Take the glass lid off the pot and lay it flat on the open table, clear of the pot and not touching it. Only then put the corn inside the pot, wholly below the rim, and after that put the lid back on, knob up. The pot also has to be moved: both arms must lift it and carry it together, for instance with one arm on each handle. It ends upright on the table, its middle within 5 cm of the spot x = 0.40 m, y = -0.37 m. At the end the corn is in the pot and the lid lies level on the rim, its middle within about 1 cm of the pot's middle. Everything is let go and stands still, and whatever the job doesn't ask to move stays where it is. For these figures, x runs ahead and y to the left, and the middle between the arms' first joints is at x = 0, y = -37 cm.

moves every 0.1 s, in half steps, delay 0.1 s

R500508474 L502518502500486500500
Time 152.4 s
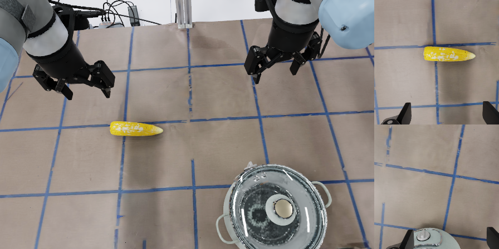C566 R547623337503600493597498523088 L438623327503600496600497501088

R503514448502498500500 L506534506500474500500
R504526402504496502500 L512566510500450502500
R505536364504494502500 L516590514500432502500
R505546334506492502500 L520612516500414502500
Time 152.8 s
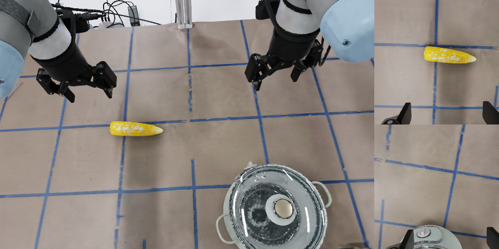C566 R547625329503600493597498523088 L439628328503600497599498515088

R506552314506492504500 L522626518500404504500
R508556302506492504500 L524634520500398504500
R508558296506492504500 L526638520502394504500
R508560294506492504500 L524640520502394504500
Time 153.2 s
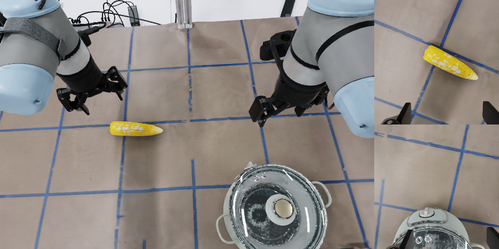C566 R548631306502600496596499526088 L441643330502600498585499553088

R508560292506492502500 L524642520502392504500
R508558300506492502500 L524642520500392504500
R508556308506492502500 L524642520500392504500
R507548340504492502500 L524636518500396502500
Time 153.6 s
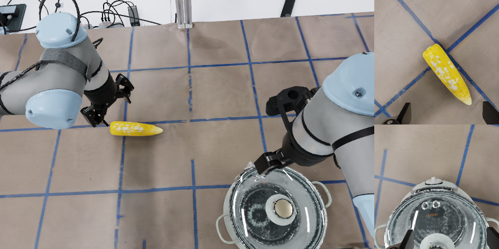C566 R549638282501600498596500529088 L444660333501600499553500585088

R505542366504494502500 L522630516500402502500
R504530410 L520608514502418502500
R501518444 L516590512500432502500
R501510470 L510560508500454502500
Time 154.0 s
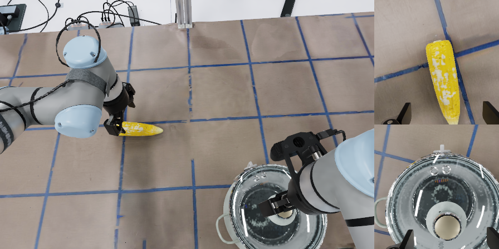C566 R549643267500600500595500532088 L447675335501600500517500599088

R500504486 L506538504500472502500
R500502494 L504522502500486502500
L502512500500492500500
L502506500
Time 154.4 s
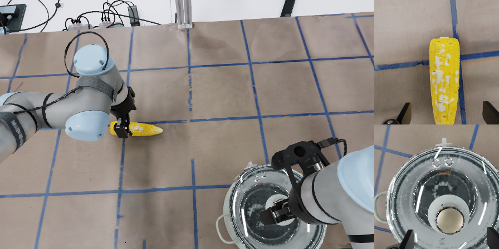C566 R549643265500600500595500532088 L447679335500600500505500600088

hold
hold
hold
hold
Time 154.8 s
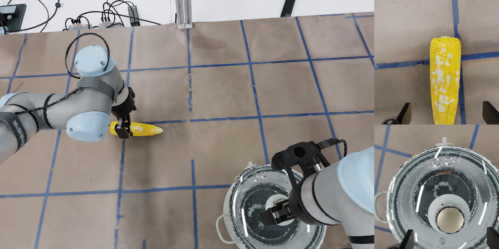C566 R549643265500600500595500532088 L448680335500600500504500600088

hold
R504518500500500500480 L502524500500504500500
R506534500500500500480 L504550500500506500500
R508546502500500500480 L504566500500506500500
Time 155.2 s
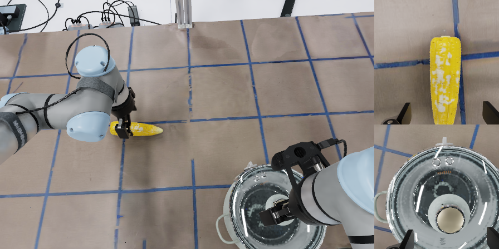C566 R550644265500600500595500532088 L448681335500600500505500600088

R508550502 L504574500
R506548502500500500494 L502574500
R504544502 L500570500
R502532502 L500552500
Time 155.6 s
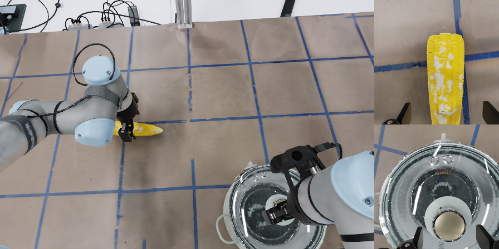C566 R550650265500600500595500532068 L448690335500600500506500600088

R502522500 L500536500
R500512500500500500460 L500520500500502500460
R500506500500500500460 L500510500500502500460
R500502500500500500460 L500504500500502500460
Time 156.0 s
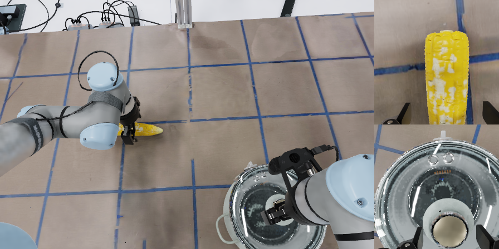C566 R551652265500600500595500532068 L448694335500600500507500600088

hold
R500500502500500500460 L500498500500500502460
R500500502500500500460 L500498500500500502460
R500500500500500500460 L500498500500500502460
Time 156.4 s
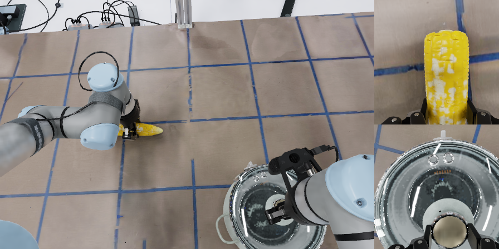C566 R551652265500600500595500532048 L448694335500600500507500600048

R500498500500500500460 L500496500500500500460
R500480500 L500472500500500500460
R500462500 L500446502500500500460
R500438500 L500410502502500500460
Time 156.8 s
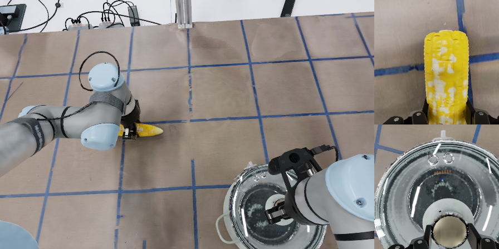C566 R551652265500600500595500532048 L448693335500600499507501600044

R500420500 L500382502
R500420500 L500384502
R500426500 L500392500
R500446500 L500422500
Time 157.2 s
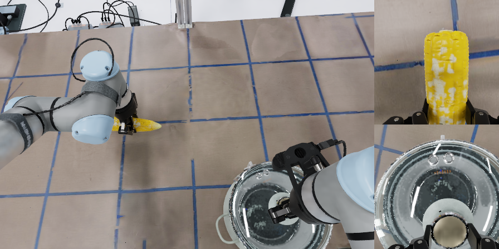C566 R551643265500600500595500532048 L448681335500600500507500600044

R500464500 L500448500
R500478500 L500470500
R500488500 L500484500
R500494500 L500492502
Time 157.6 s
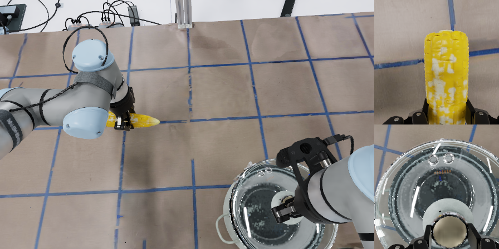C566 R551639265500600500595500532048 L448674335500600500507500600044

hold
hold
L500504500
L500506500
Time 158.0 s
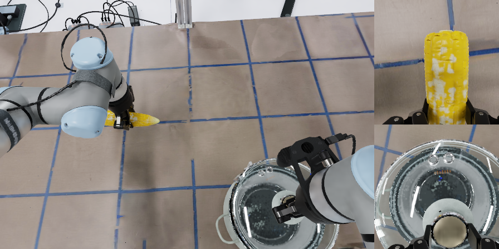C566 R551638265500600500595500532048 L448673336500600500507500600044

L500506500
L500506498
L500506498
L500504498
hold
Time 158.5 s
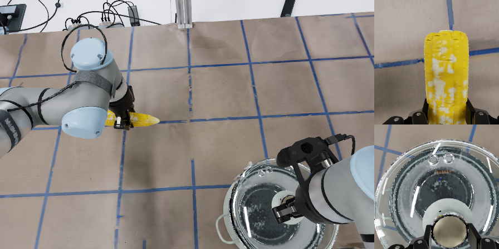C566 R551639265500600500595500532048 L448674335500600500507500600044

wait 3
R512498526 L520484486500504500490
R521498552 L541470473500506500490
R540498599 L575446449500514500490
R553498637 L605426430500518500490
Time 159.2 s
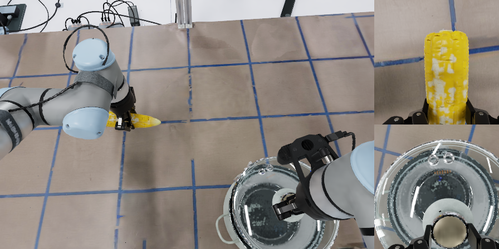C566 R552639269500600500595500532048 L451673333500600500509500600044

R567498667 L628410412500524500490
R574500687 L644398403500526500490
R580500698 L652394397502528500490
R584502704 L658394393502530500490
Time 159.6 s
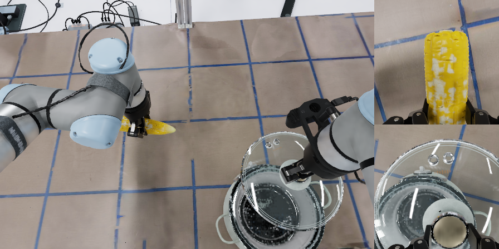C566 R560638289500600500595500532048 L467662323500600499519501598044

R584508706 L664410387502532500490
R586514708 L670426383502532500490
R582538702 L674450379502534500490
R580558698 L678468377500534500490
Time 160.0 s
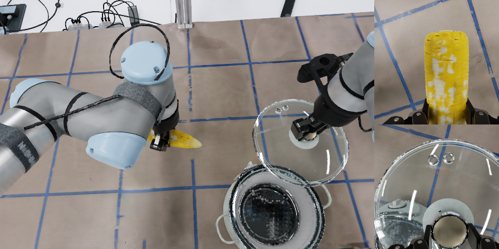C566 R570639314500600500595500532048 L487652309499600499532501595044

R569600669 L680480375500534498490
R559636643 L682488375500534498490
R542670599 L682494373500534500490
R527692563 L684496373500534500490
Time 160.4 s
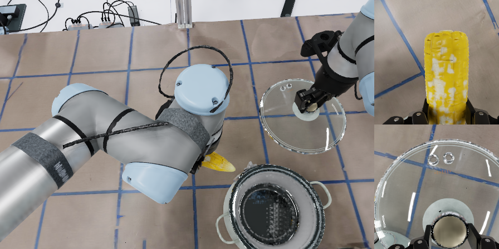C566 R578652334500600500595500532048 L508650295500600499545501589044

R515690532 L684498373500534500490
R508680514 L684498373502534500490
R502644504 L676498377502532500490
R500614500 L670498381502532500490
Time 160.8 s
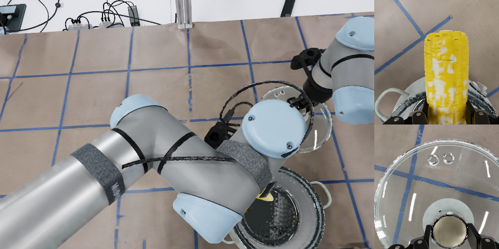C566 R580674338500600500595500532048 L530650280499600500557501582044

R500584498 L644498399500526500490
R500564498 L618498416500522500490
R500542498 L581498444500516500490
R500526500 L551498465500510498490
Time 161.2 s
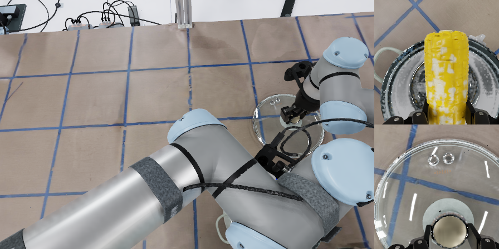C566 R580684338500600500595500532048 L547650268499600500565501576044

R500514500500500500523 L528498481
R500508500500500500523 L514498490
R500504500500500500523 L508498496
R500504500500500500523 L506498498
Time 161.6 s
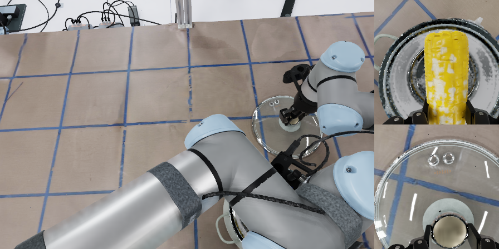C566 R580686338500600500595500532052 L550650266500600500567500574044

R500502500500500500518
hold
hold
hold
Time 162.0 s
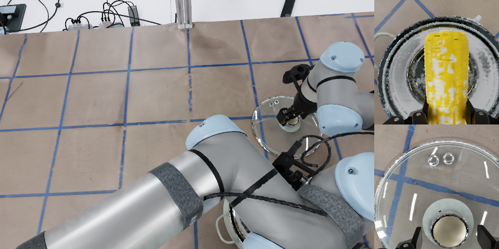C566 R580686338500600500595500532070 L551650266500600500567500574044

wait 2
L498524502
L498548502
L498588502
L496620502
L496632502
L496634502
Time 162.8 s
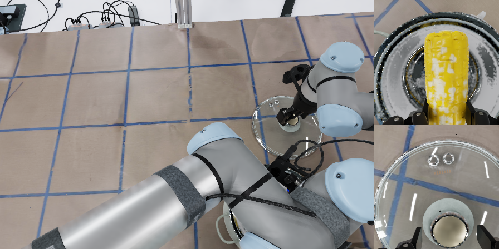C566 R580686338500600500595500532070 L551660266500600500567500574044

L496618500
L496600500
L498584500
L498572500
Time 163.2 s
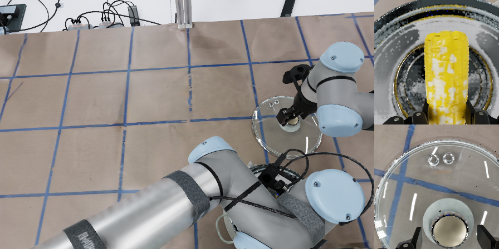C566 R580686338500600500595500532070 L551674266500600500567500574044

L498550500
L498534500
R500502500 L496520500500500502521
R500504500 L496512500500500502521
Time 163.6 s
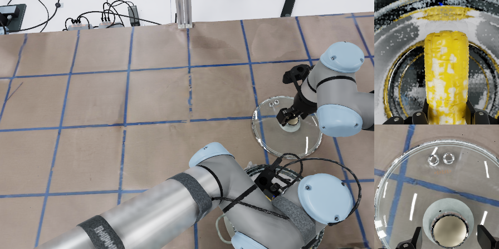C566 R580686338500600500595500532070 L551680266500600500567500574044

L496506500500500502521
L498504500500500502521
L498478498500500500515
L498454498
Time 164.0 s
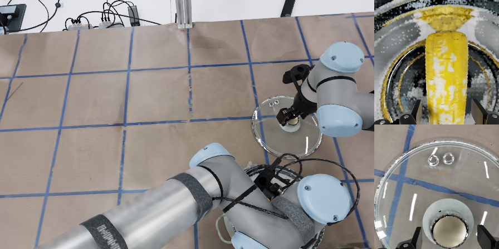C566 R580686338500600500595500532070 L550680266500600500567500574065

R500502500500500500460 L498408498
R500502500500500500460 L500368500
R500500500500500500460 L474346492502506498463
L450336483502514496463
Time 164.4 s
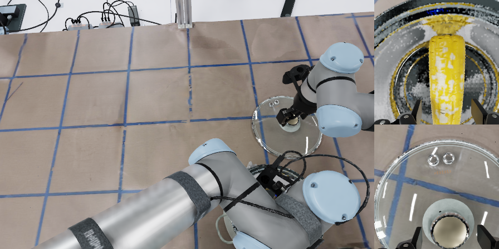C566 R580686338500600500595500532056 L550670266499600500567501574065

R500498500500500500460 L407366468504530492463
R500498500500500500460 L371398458508546488490
R500478500500500500460 L343438447508556486479
R500460500500500500460 L327464441510562484495
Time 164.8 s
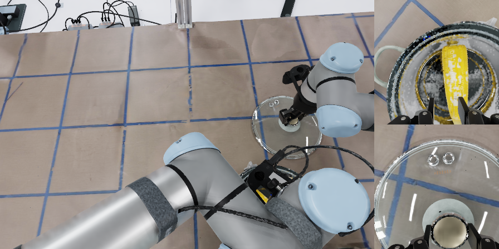C566 R580686338500600500595500532048 L538655262503600502577497564028

R500416500 L329482443510560484500
R500376502 L333492443508558486500
R498338496 L361496451508548488500
R496310490 L385498460506540490500
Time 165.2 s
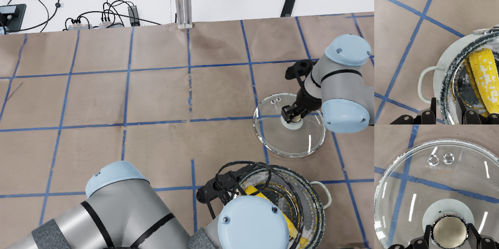C566 R580676338500600500595500532048 L518653255509600504590490543028

R485300464 L425498473504528492500
R475298440 L454498483502518494500
R460322399 L476498492502510496500
R447348365 L488498496
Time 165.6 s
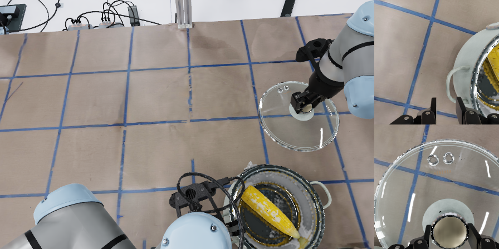C566 R578653333500600500595500532048 L509653252512599504594487532028

R435392335 L494498498
R426428315
R422460302
R420478296
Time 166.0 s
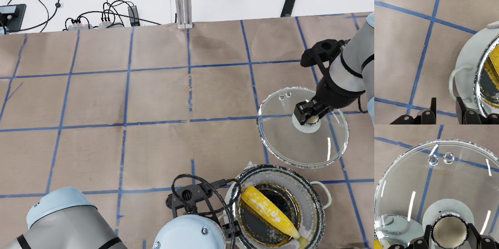C566 R569640313500600500595500532048 L508653252513599504594486531028

R420490294
R418496292
R422498298
R424500307
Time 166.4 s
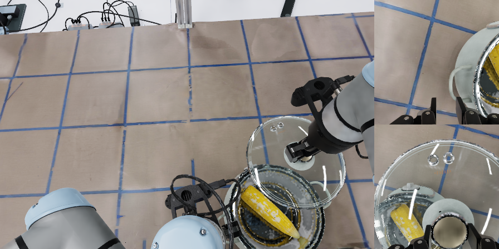C566 R559639288500600500595500532048 L508652252513599504594486531028

R437500337
R449500365
R468500407
R481500442
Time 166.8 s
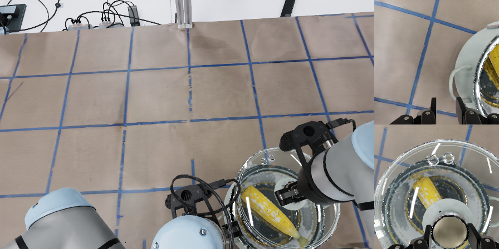C566 R552639269500600500595500532048 L508652252513599504594486531028

R491500468
R496500484
R498500494
hold
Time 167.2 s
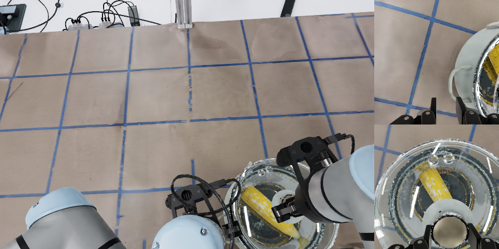C566 R551639265500600500595500532048 L508652252513599504594486531028

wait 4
R500520502
R500540502
R500560500
R500572500
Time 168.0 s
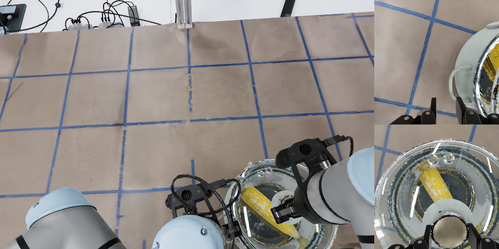C566 R551642265500600500595500532048 L508652252513599504594486531028

R500566500
R500556500
R500544500
R500538500
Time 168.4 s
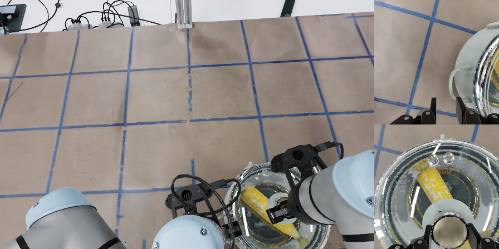C566 R551649266500600500595500532048 L508652252513599504594486531028

R500526500
R500518500
R500510500500500500521
R500506500500500500521
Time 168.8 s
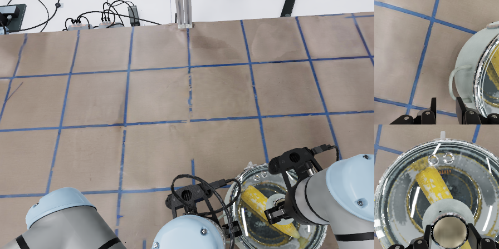C566 R551652265500600500595500532048 L508652252513599504594486531028

R500502500500500500521
R500502500500500500521
R500474498500500500516
R500448498
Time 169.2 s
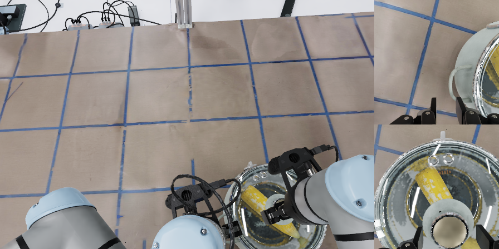C566 R551652266500600500595500532069 L508652252513599504594486531028

R500428498
R500416498
R500434498
R500454498
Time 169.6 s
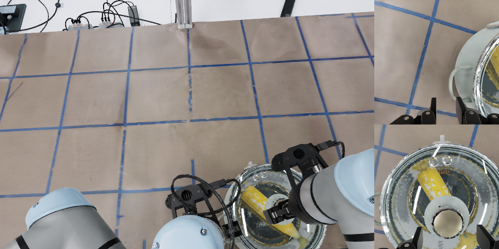C566 R551644266500600500595500532069 L508652252513599504594486531028

R500472498
R500484498
R500492500
hold
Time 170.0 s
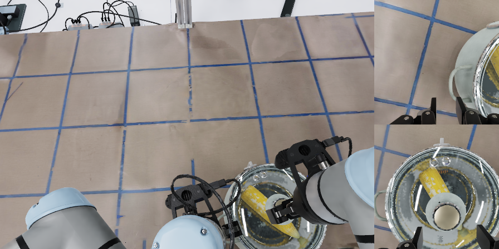C566 R551641265500600500595500532069 L508652252513599504594486531028

hold
R500504500
R500506500
R500506500
R500504500
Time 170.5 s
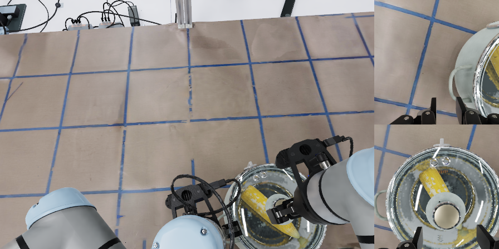C566 R551641265500600500595500532069 L508652252513599504594486531028

hold
hold
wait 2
R514504514488492504500
R527508529476484508500
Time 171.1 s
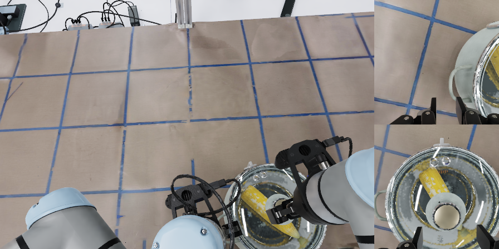C566 R551641266500600500595500532069 L508652252513599504594486531028

R549516551454472513460
R569522571438462517460
R584526588424452521460
R594530598414448524490
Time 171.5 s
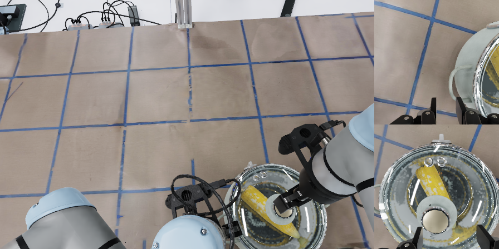C566 R557643272497598480590511543054 L508652252513599504594486531028

R600532604409444526472 L504510502502500492500
R606532608405444528487 L508522502504500484500
R606534608405442528500 L510532502506500478500
R606536606405442528500 L512538502509500472500
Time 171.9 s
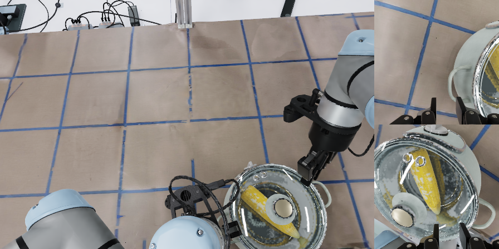C566 R569647285497583444576538553026 L509654252517598505593482531028

R598550580413446526500 L512542502511500470500
R589562556420452522500 L514544502511500468500
R570584509442466517500 L514544502511500468500
R553600473462478511500 L514544502511500468500
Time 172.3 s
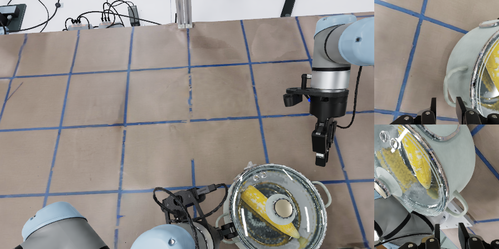C566 R580653294505558419559563549026 L510659252529595510590469530028

R535596453478488506500 L512542502511500468500
R523590442490494504500 L512540502511500470500
R513564454 L508530500508500478500
R507540468 L504520500504500486500
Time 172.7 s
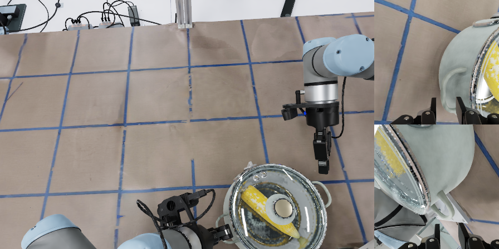C566 R584664288508551414555569546026 L512664253541590514585457528028

R504522482 L502512500502500492500
R502510492 L500508500
R502504496 L500504500
hold
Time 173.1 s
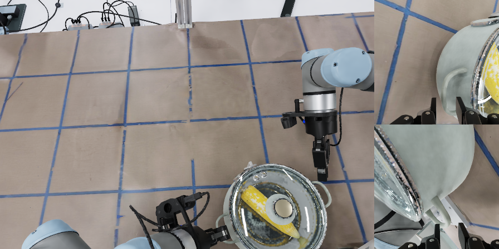C566 R585667286508551414555570546026 L512665253544588515584453528028

hold
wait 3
R500504490 L506510502
R500510480 L512522502
R503516470 L516530504
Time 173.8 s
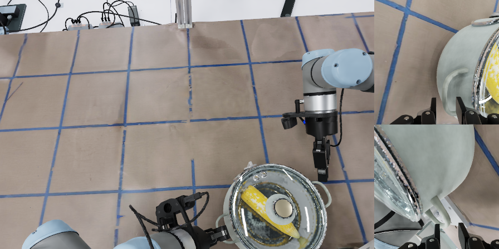C566 R585667285508551414555570546026 L512666253544588514584453528028

R503520464 L520536506
R505522460 L520540506
R505522460 L520542506
R503518468 L516532504
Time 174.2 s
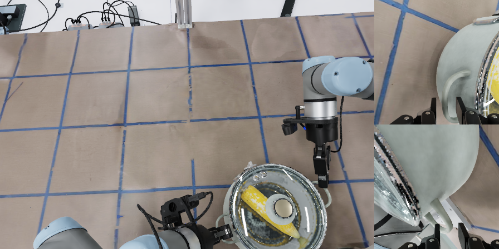C566 R585669281508551414555570546026 L515671254544588514584453528028

R502512478 L510522502
R500504488500500500474 L506510502500500500472
R500498494500500500474 L504500500500500500472
R500494498500500500474 L502494500500500500472
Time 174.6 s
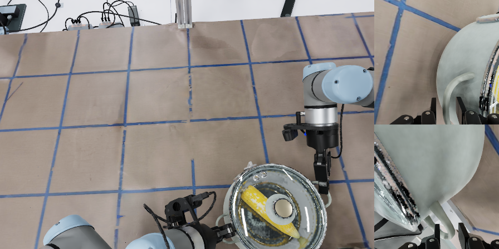C566 R586671278508551414555570546026 L516673254544588514584453528028

R500492498 L502492500
R498490500500500500487 L500488502500500500487
R498486500500500500487 L500482504502500500490
R492482506500500500487 L494476508502500498490
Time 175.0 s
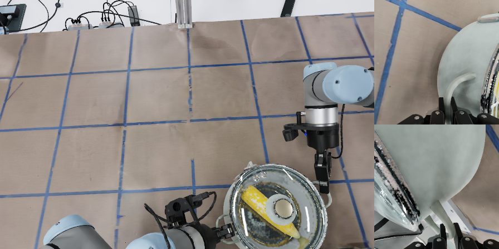C566 R586670278508551414555569546013 L516673254544589514584454528010

R488476510 L490472512502500498490
R480470516 L482466518
R474466520 L476462522
R468462525 L469458527
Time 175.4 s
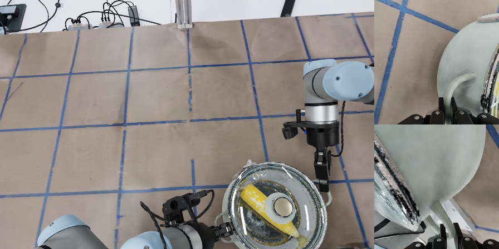C566 R584667279508551414555570546013 L514670255544589514584453528010

R463462529 L465458529
R470470523 L474466524
R480480516 L482476518
R488488510 L490484510
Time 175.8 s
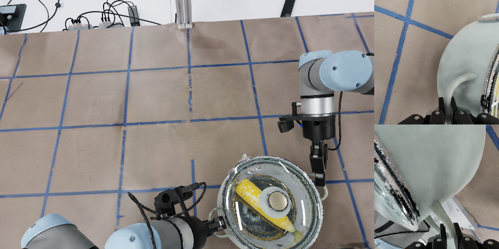C566 R580663283508551415555569547013 L510666258544588514584453528010

R494494504 L496488506
R496498502 L498492504
L500494504
L502494504
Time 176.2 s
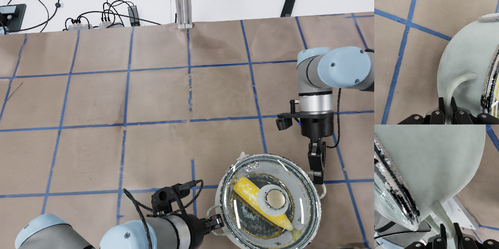C566 R579662283508551415555569547013 L509665258544588514584453528010

L502496502
L502496502
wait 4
R486496508 L488496510
R472492519 L476492520
R445486539 L447488541
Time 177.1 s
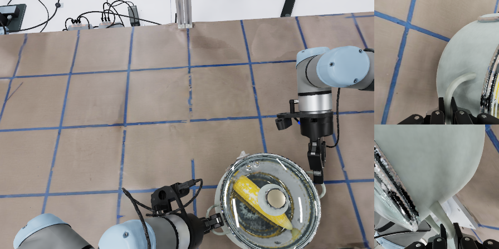C566 R579662284508551414555569547013 L509664259545588515584453528010

R421482557 L423484557
R393480576 L397484576
R372480592 L376484590
R358484601 L362488599
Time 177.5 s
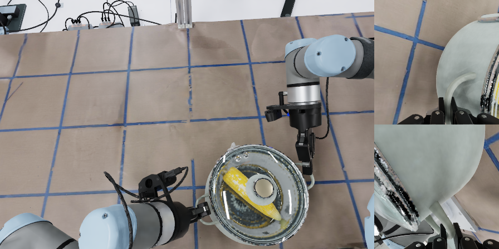C566 R569660291508551415555569547013 L499662267545588515584453528010

R350488607 L354492605
R346494611 L350496607
R344496611 L348498611
R348504611 L352504609
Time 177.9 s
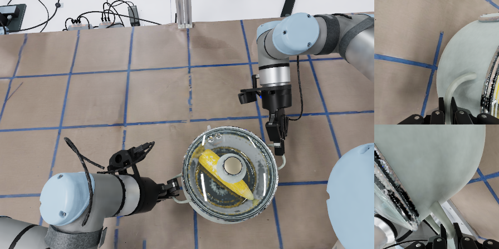C566 R552659305508551414555569547013 L481661281544588515584453528010

R350510607 L354510607
R376530588 L380530588
R401548570 L405550568
R433556545 L439558543
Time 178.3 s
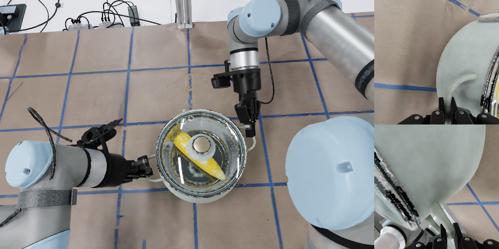C566 R535661317508551414555569547013 L465663293544588515584453528010

R460558525 L464560525
R476552514 L482556512
R488544506 L492548504
R492532504 L498536500
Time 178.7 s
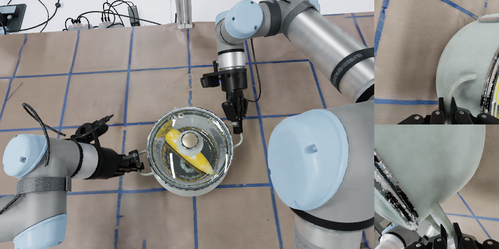C566 R531667320508551414555569547013 L460669296544588515584453528010

R494520500 L502524496
R496512500500500500516 L502516496498500500520
R496506500500500500516 L504510496498500500520
R496504500500500500516 L504508496498500500520
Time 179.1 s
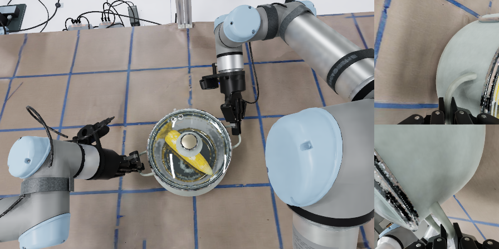C566 R530670320508551414555569547013 L460671297544588515584453528010

R498502500500500500516 L504506496498500500520
R498492516500500500507 L492492492498500500509
R497484532 L484474490
R495464564 L466440485
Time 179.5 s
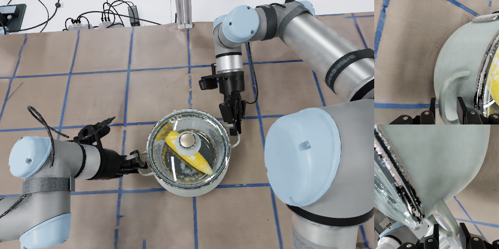C566 R530669321508551414555569546029 L460671296545588515584453528030

R494448590 L452410483
R492436610 L442388479
R492428622 L436376477
R492436610 L442388479
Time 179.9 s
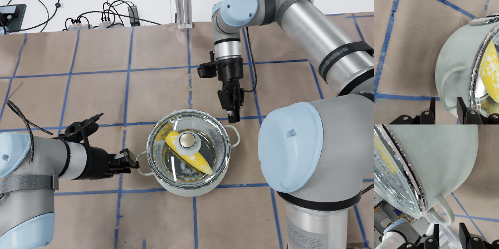C566 R529663332508551414555569546029 L454660294544588515584453528030

R494444594 L450402481
R497462562 L466432485
R499478538 L480458490
R502488520 L488478494
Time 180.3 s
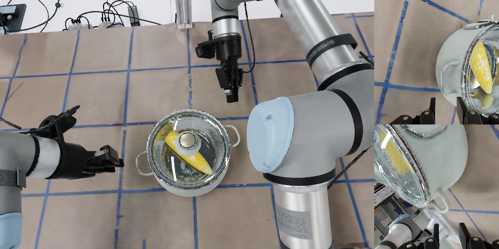C566 R528657343508551414555569546029 L449649292545588515584453528030

R502494510 L494490496
R502498506 L496494498
hold
hold
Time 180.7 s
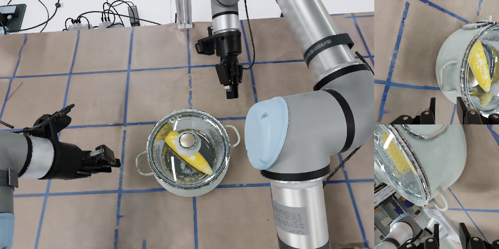C566 R528656344508551414555569546029 L448648292545588515584453528030

hold
hold
hold
hold
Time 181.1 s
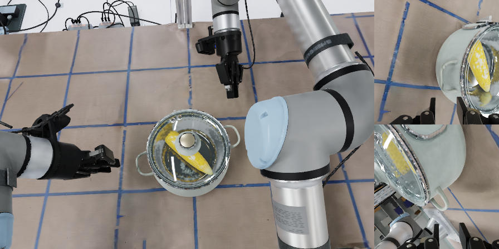C566 R528656344508551414555569546029 L448648292545588515584453528030

hold
hold
hold
hold
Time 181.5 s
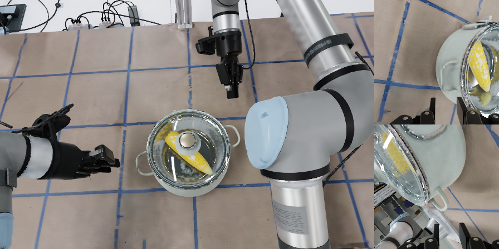C566 R528656344508551414555569546029 L448648292545588515584453528030

hold
hold
hold
hold
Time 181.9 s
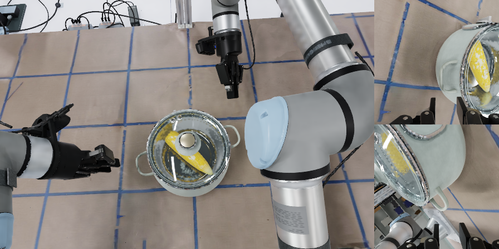C566 R528656344508551414555569546029 L448648292544588515584453528030

hold
hold
hold
hold
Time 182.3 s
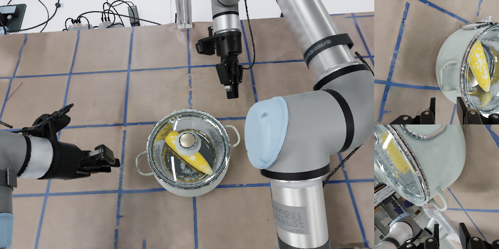C566 R528656344508551414555569546029 L448648292545588515584453528030

done
